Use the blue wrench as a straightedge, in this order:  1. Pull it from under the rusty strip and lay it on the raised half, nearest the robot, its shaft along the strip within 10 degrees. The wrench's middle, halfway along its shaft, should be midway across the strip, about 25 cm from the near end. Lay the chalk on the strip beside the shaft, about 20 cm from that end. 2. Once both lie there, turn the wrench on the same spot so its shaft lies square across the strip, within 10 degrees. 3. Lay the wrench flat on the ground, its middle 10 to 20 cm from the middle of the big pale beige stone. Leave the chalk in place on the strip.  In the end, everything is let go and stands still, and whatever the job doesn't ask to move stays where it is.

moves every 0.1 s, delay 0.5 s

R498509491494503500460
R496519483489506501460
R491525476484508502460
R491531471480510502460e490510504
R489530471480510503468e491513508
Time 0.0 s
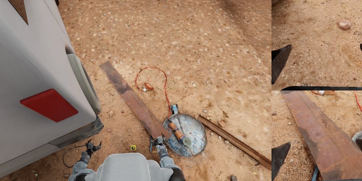C562 R546820314487558581598497519102e577745170 L407850306518558580598499479102e402750176

R488531470480509502481
R489531472480510502494
R489532474480511503500e564520552
R495536480484505500500e550518546
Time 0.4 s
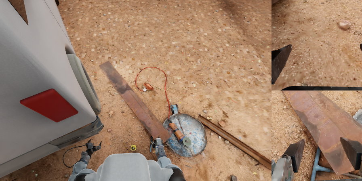C562 R545831303495576565600501506046e572748171 L407850306518558580598499479102e402750176

R495540485489502499500e519516531
R498534494495501499500
R500526500
R500514501e512502513
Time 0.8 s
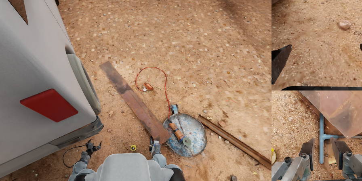C562 R541844291500591542599505489028e574754178 L407850306518558580598499479102e402750176

R500505500e512500509
hold
hold
hold
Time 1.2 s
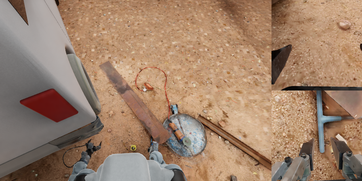C562 R540857288501595533599503487028e584759188 L407850306518558580598499479102e402750176

hold
R501510504
R501520508
R501526511501500500500e512507524
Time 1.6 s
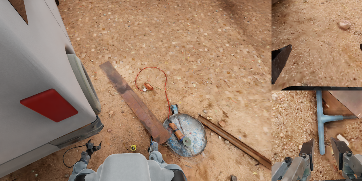C562 R540858288501595532599503487028e586760192 L407850306518558580598499479102e402750176

R500527511e515507527
R502522508
R499517505
R499512504
R499509503e510501514
R499504502501499501473e511499511
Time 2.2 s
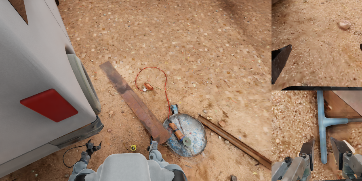C562 R540867292501594534599503486028e588762197 L407850306518558580598499479102e402750176

R501502501501499500473
R500501498500500500484
R500501498499500500489
R500501498499500500489
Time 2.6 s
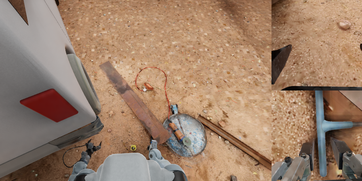C562 R540873293501594533599504486028e589764202 L407850306518558580598499479102e402750176

R500501498500500500489
R500501498
R500501498
R500501498
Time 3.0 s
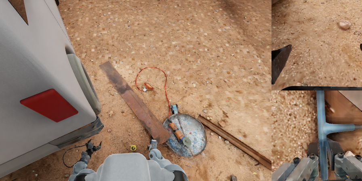C562 R540873294501594534599504487012e591763204 L407850306518558580598499479102e402750176

R500501498
R500501498
hold
hold
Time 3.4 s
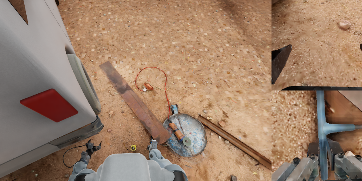C562 R540873294501594535599504487012e591764205 L407850306518558580598499479102e402750176

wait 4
R492493499495500503490
R485486500490499506490
R468480509493499507490e500508520
R457476518499500507490e497511524
R451476517500499507490
R451477514500500506490
R448477512499493506490e492512527
R445477508498486507490e500510539
R449477510499483506490
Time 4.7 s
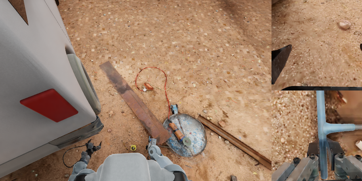C562 R530868292492597522599511487012e589766209 L407850306518558580598499479102e402750176

R448477508499484506490
R446477506498484506490e504503562
R448478506498483506490e505499573
R452479507499482505490
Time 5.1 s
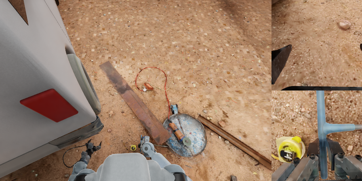C562 R509861293482597516598519496012e585771219 L407850306518558580598499479102e402750176

R451479503499482506490
R470483491503480499490e496486565
R491487481507478491490e495484557
R502490476506480490490
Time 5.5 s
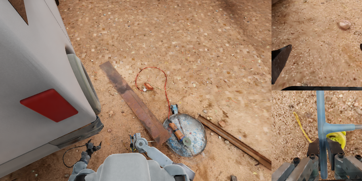C562 R487853292470595504594529518012e585773239 L407850306518558580598499479102e402750176

R501490479506484493490
R499493490504492497490e496494518
R496494499502497500490e498495513
R497495506
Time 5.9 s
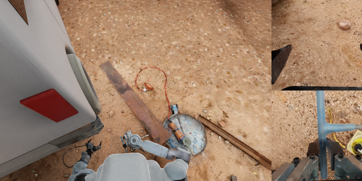C562 R476849286473596496587526543012e583770262 L407850306518558580598499479102e402750176

R497495504
R497496504
R497496504
R497496504
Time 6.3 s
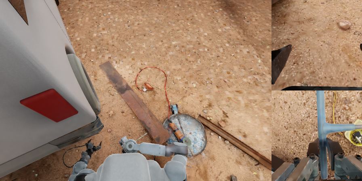C562 R477847280480598497581518556012e582767270 L407850306518558580598499479102e402750176

R497496504
R497496504
R498496503
R498497502
R499499502
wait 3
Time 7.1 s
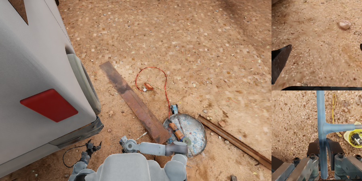C562 R477846280480598498581518556012e582767271 L407850306518558580598499479102e402750176

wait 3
R512500507500494500490
R524501513500488500490
R543503524502482499490e530431567
R551503527502477500490e526414571
R559504534504475499490
R560505533503476498490
R560505529502476498490e509437525
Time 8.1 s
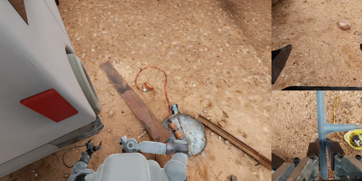C562 R480846283479598496576519562012e585758280 L407850306518558580598499479102e402750176

R560505530502476499490e508446517
R559505530501477499490
R558505530502478499490
R557504531502478499490
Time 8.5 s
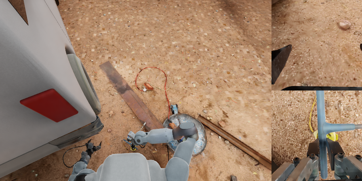C562 R498847293478597490548519585012e593730300 L407850306518558580598499479102e402750176

R558504529501478499490e494468509
R557504530502477499490e494474507
R557504531502477499490
R556504530501478500490
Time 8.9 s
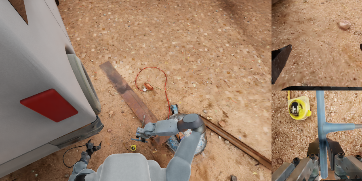C562 R519849304481597485513517598012e595710307 L407850306518558580598499479102e402750176

R556504530502477500490
R549507527502480499490
R540510522501483499490e499508500
R525514515500488499490e498514500
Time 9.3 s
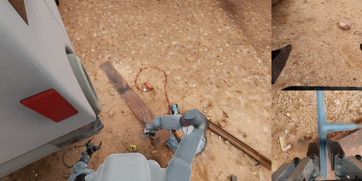C562 R541850315486597481478515596012e594700309 L407850306518558580598499479102e402750176

R514516508500494499490
R506513505500496500490
R504510504500497500490
R504506502
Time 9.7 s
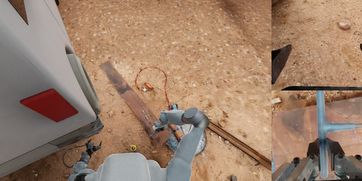C562 R559852326492598480448513584012e593699310 L407850306518558580598499479102e402750176

R501503500
R501502500
R501502500
hold
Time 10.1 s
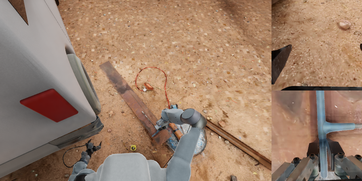C562 R563857329494598479442514580012e591703311 L407850306518558580598499479102e402750176

hold
hold
hold
hold
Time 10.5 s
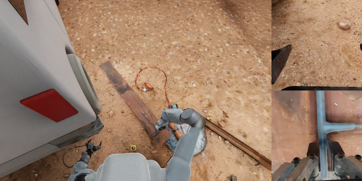C562 R563858329494598479441514580012e591703311 L407850306518558580598499479102e402750176

hold
hold
hold
hold
R501500500500500500516
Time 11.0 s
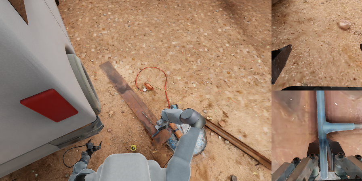C562 R563858329494598479441514580012e591704311 L407850306518558580598499479102e402750176

R501500500500500500516
R501500499500500500513
hold
R500499498
R500499498
R500500498
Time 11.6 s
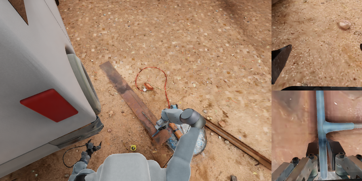C562 R563858329494598479441514580024e591704311 L407850306518558580598499479102e402750176

R501488501
R502476503
R500476495501508501500
R496483483502516502500
R494492470501521503500
R490497468501522503500
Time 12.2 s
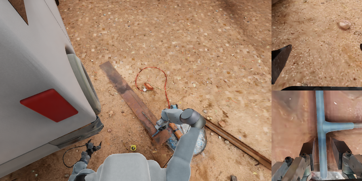C562 R563857329494598479442514580027e593702310 L407850306518558580598499479102e402750176

R490499467502523503500
R489499467502523503500e534508466
R490500464501522503500e534511463
R488500465501523504500
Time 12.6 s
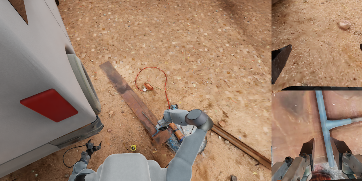C562 R564850325489598484460510591027e601697304 L407850306518558580598499479102e402750176

R488499466502523504500
R489500465502523503500
R488500465501523504500
R489499465501522504500
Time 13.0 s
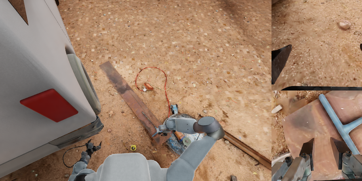C562 R562850314483598494493505600027e613698292 L407850306518558580598499479102e402750176

R491499466502522503500
R489499465502523503500
R488500465501523504500
R489500466501522504500
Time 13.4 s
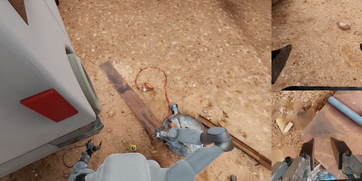C562 R559851302478597505528502596027e623702278 L407850306518558580598499479102e402750176

R491504471502523503500
R490507475501523503500e499521491
R487523484500512502500e491530505
R485537494500503501500
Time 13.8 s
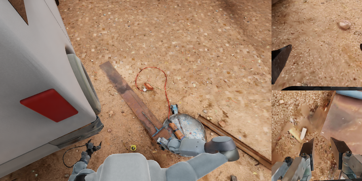C562 R557851290479596517559499580027e627706268 L407850306518558580598499479102e402750176

R491534502
R496525504
R498512503
R497503501
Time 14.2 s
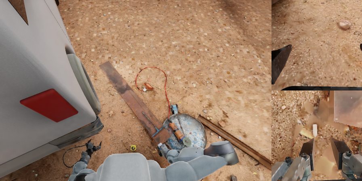C562 R555856281482595525580499560027e627714266 L407850306518558580598499479102e402750176

R497500499
R497500500
R497500500
R497499500
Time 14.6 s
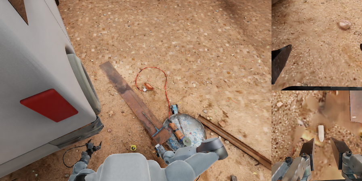C562 R552866283483595525580499560027e622723271 L407850306518558580598499479102e402750176

R496499500
R496499499
R496499499
R496499500
R496499500
R496499500
R497499500
R496506501
R495514503
R496515504
R498513503499499501500
R498510502
R499508503
R498504501500500501473
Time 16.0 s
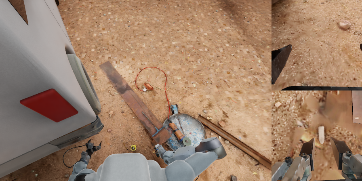C562 R552869283482595525580499560027e620725272 L407850306518558580598499479102e402750176

R500500500500500500473
R500500500500500500485
R500500501500500500491
R499500501500500500491
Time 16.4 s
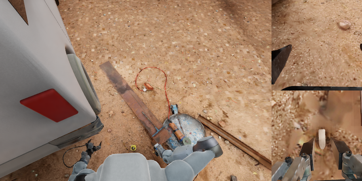C562 R551873284482595524580500560027e618728274 L407850306518558580598499479102e402750176

R498499500500500501491
hold
hold
hold
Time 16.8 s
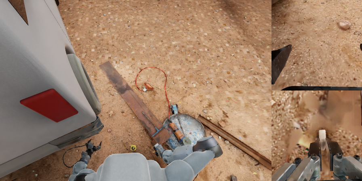C562 R552873284482595524580500560010e618728274 L407850306518558580598499479102e402750176

hold
hold
hold
R498487499500498499491
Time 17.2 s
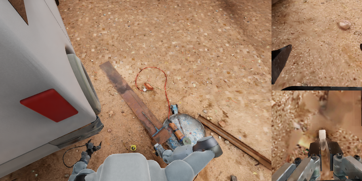C562 R551873284481595524580500560010e619726274 L407850306518558580598499479102e402750176

R497475499500495499491
R494458500499492499491
R493447500499490499491
R487461522499485498491e510476494
R486481540498480497491e498488512
R487493561500479497491
R492501565500479495491
R494504566500479495491
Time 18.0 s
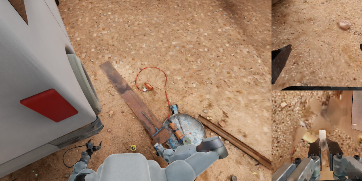C562 R551858284481596521572499569010e622719273 L407850306518558580598499479102e402750176

R494504566500479495491
R496505564500479494491
R496505564500479494491
R497506557500482495491
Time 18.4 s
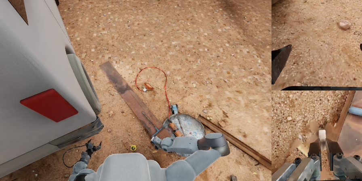C562 R545854301481598511547500588010e619713281 L407850306518558580598499479102e402750176

R499506550500484495491
R502511531500491496491
R502515518501497498491
R503516503
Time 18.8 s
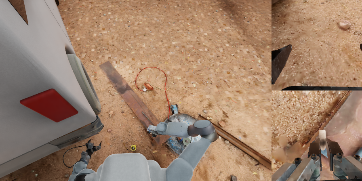C562 R540856325484599503516500599010e606712298 L407850306518558580598499479102e402750176

R501513499
R501507500
R500503500
Re496498503
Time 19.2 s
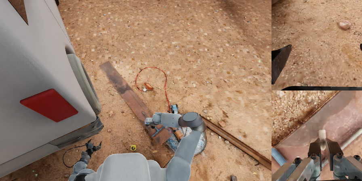C562 R539860339488599501502499600010e594712307 L407850306518558580598499479102e402750176

hold
hold
hold
hold
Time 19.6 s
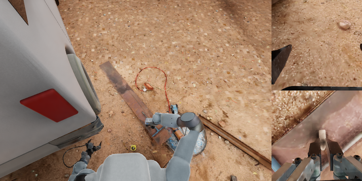C562 R540863339488599501502499600010e592714308 L407850306518558580598499479102e402750176

hold
hold
hold
hold
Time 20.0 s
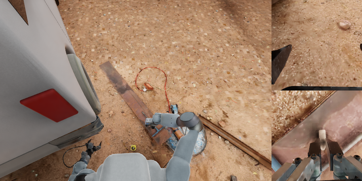C562 R540863338489599501501499600010e592714308 L407850306518558580598499479102e402750176

R500500500500500500514
R500500500500500500514
R500500500500500500511
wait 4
R501488500
R503476500
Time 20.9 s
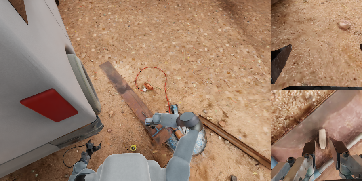C562 R540863338489599501501499600022e592713308 L407850306518558580598499479102e402750176

R508474495498494502505
R513478488496488503505
R519487485494483503500
R520494484493479504500
R523498485494479504500
R523499485494479504500
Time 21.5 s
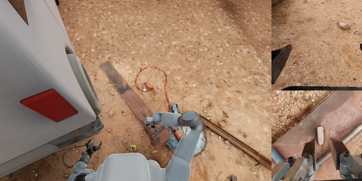C562 R540856338487599499497500600024e594708308 L407850306518558580598499479102e402750176

R522499485493479504500
R522500487494479504500e501505499
R515504490496486502500e501508498
R508510490498494501500
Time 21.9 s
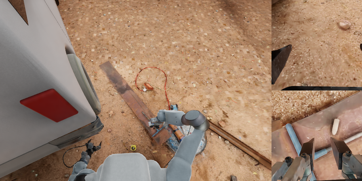C562 R547852331482597486468508595027e596703308 L407850306518558580598499479102e402750176

R503507494
R501503497
hold
hold
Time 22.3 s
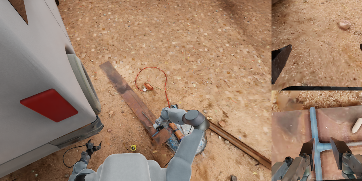C562 R554852326483595473443513581027e596703308 L407850306518558580598499479102e402750176

hold
hold
R499506497
R498512495
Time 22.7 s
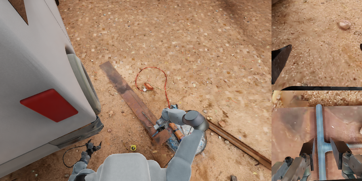C562 R555854325483595472441513580027e596706308 L407850306518558580598499479102e402750176

R497513495
R498511496
R498508498
R499506498
R499503500499501500473
R500501500499501500473
R500500501500500500485
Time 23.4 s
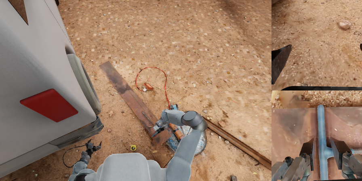C562 R554858323483594472441513580027e594708308 L407850306518558580598499479102e402750176

R500500500500500500489
R500500500500500500489
R500500500500500500489
hold
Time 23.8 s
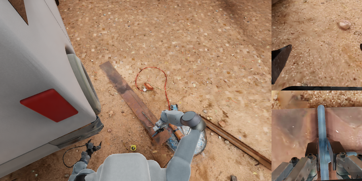C562 R554860322483594471441513580012e594709308 L407850306518558580598499479102e402750176

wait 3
R495489498501503500490
R491479497502507499490
R480482496503516500490
R471490495504522500490
R468497491504523499490
R465499493504523500490
R465501495504524500490e512517486
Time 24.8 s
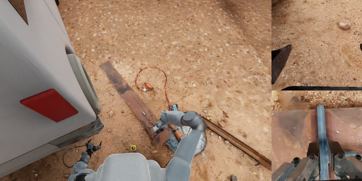C562 R553857321483595473446513583012e596708307 L407850306518558580598499479102e402750176

R468503497504524499490e510522486
R466504500504524500490
R466504503504523500490
R469505507504523500490
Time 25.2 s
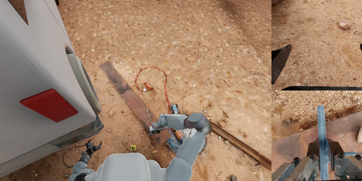C562 R542855321478597488478507597012e601707303 L407850306518558580598499479102e402750176

R468505509504524500490
R470505512505524499490e485525502
R471506514505523499490e480523506
R474507518504523499490
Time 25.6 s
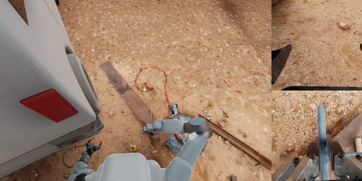C562 R531857322479598503515500599012e603716299 L407850306518558580598499479102e402750176

R477509521504524499490
R480511522505523499490
R481512521505523499490e469521507
R489515514503515499490e473511510
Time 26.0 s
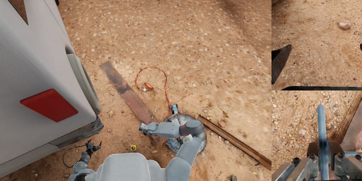C562 R519860327484597517549493587012e598728298 L407850306518558580598499479102e402750176

R494515511502505499490
R502514507501503499490
R501511503
R500506501e493498505
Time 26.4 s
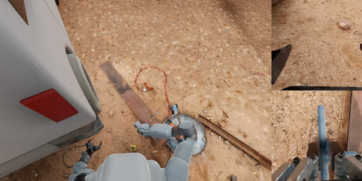C562 R511864335494596527576488563012e589738298 L407850306518558580598499479102e402750176

Re495496506
hold
hold
hold
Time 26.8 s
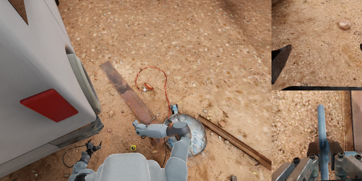C562 R509870338496596528579486559012e583741300 L407850306518558580598499479102e402750176

hold
hold
hold
hold
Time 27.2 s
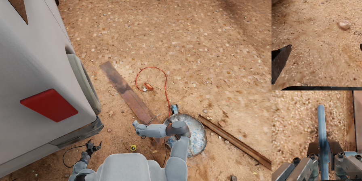C562 R510870338496596529579486559012e582741301 L407850306518558580598499479102e402750176

R499499500500501500516
R499499500500501500516
R499500500500500500513
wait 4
R501489496
R502479493
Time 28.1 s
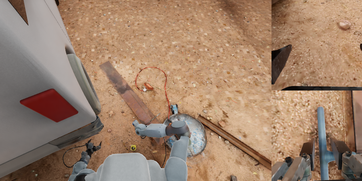C562 R509870338496596529580486559027e582740301 L407850306518558580598499479102e402750176

R501475493
R499477493
R499487496e503489505
R500495499e499492505
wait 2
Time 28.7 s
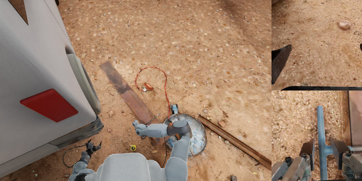C562 R510864336496596529580485559027e584738302 L407850306518558580598499479102e402750176

hold
hold
hold
hold
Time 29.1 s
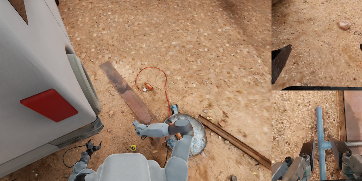C562 R510860336496596529580485559027e585735303 L407850306518558580598499479102e402750176

hold
R500510503
R500521505502500500500
R502524505
R502522501501499500500
R501515504
R503512501
R502506501500500500473
R501503500500500500473e497498503
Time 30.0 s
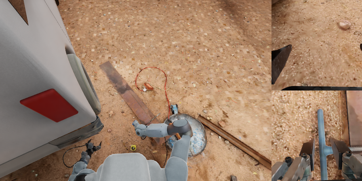C562 R509866337496595530580485559027e583737303 L407850306518558580598499479102e402750176

R501502500500500500485e497498503
R501501500500500499489
R501501500500500500489
R501501500500500500489
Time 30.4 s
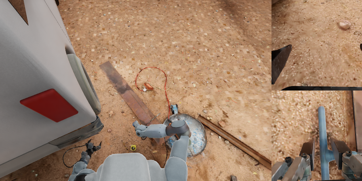C562 R509870338495595531579485559016e581739302 L407850306518558580598499479102e402750176

hold
hold
hold
hold
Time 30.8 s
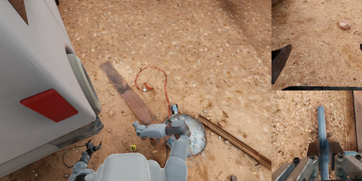C562 R509870338495595531579485559012e581738303 L407850306518558580598499479102e402750176

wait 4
R498490498500497500490
R495478497500494501490
R472478491500487506490
R452485485501481510490
R445491477500479511490
R445493476500479511490
R445494479500479510490
R445496479500478510490
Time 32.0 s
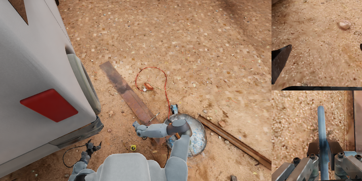C562 R505865336488595530573488567012e582736304 L407850306518558580598499479102e402750176

R446497482501478507490e474507506
R448500482501478503490e468509505
R443501480499478503490
R442501480499478503490
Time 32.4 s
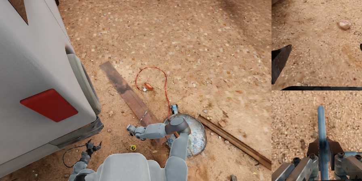C562 R482863325465591521550499587012e577735307 L407850306518558580598499479102e402750176

R455507488501482502490e462511500
R464512493502485502490e469517493
R481517496500493501490
R490516500
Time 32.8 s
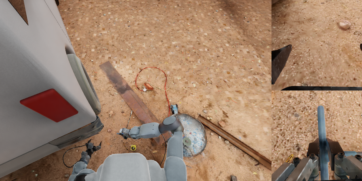C562 R460863315453588506518503598012e565738309 L407850306518558580598499479102e402750176

R498514504
R499511501e502516489
R497504500e504513491
R496499500
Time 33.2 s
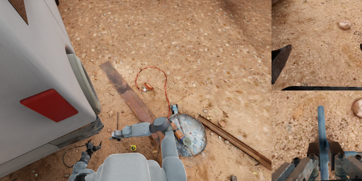C562 R445868309450587495496503600012e552742309 L407850306518558580598499479102e402750176

R497498502
R498498501
R498498501
R498498501
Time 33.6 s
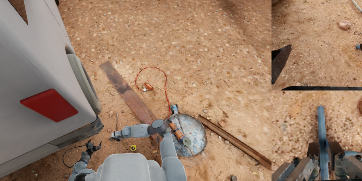C562 R445873310451587495496503600012e550746306 L407850306518558580598499479102e402750176

R498498501
R498498501
R498498501
R498498500
R498498500
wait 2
R499500501500500500516
R499500501500500500516
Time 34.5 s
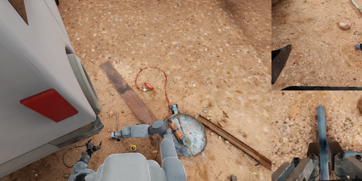C562 R445873310451587496496503600012e550747305 L407850306518558580598499479102e402750176

R500500501500500500513
hold
hold
hold
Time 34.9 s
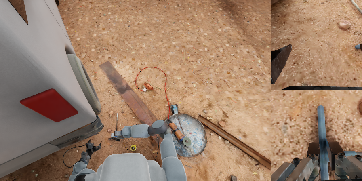C562 R445872310450587495496503600014e550747305 L407850306518558580598499479102e402750176

hold
R506490500
R511480501
R516465502501501500533
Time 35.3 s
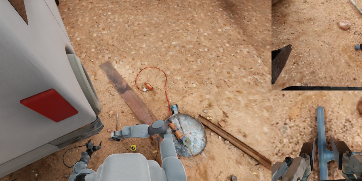C562 R445872310450587496496503600027e552746306 L407850306518558580598499479102e402750176

R516454501501500500533e538481507
R512446498500499501522e536478506
R506443498499500502506
R505447499
R506451500
R505463499
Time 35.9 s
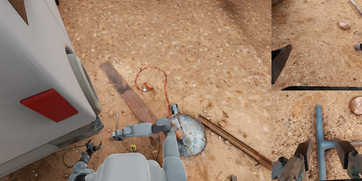C562 R452860311452588497497502600054e560740309 L407850306518558580598499479102e402750176

R503473499e505475509
R502487499e499482508
R502497501
R501501498
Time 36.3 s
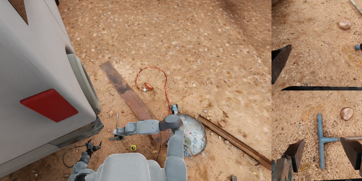C562 R455840311451587496497503600060e571731311 L407850306518558580598499479102e402750176

R500501498
hold
hold
hold
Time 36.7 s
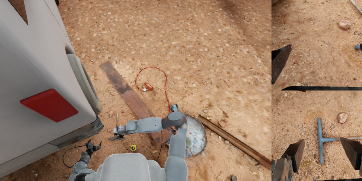C562 R456833312450587496497503600060e574724313 L407850306518558580598499479102e402750176

hold
hold
hold
hold
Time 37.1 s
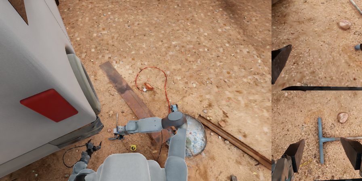C562 R456833311450587496497503600060e574724313 L407850306518558580598499479102e402750176

hold
hold
hold
hold
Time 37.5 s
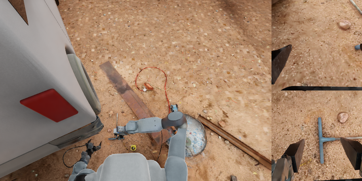C562 R456833311450587496497502600060e573724314 L407850306518558580598499479102e402750176

hold
hold
hold
hold
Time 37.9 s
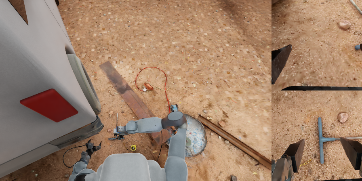C562 R456833311450587496496503600060e573724314 L407850306518558580598499479102e402750176

done
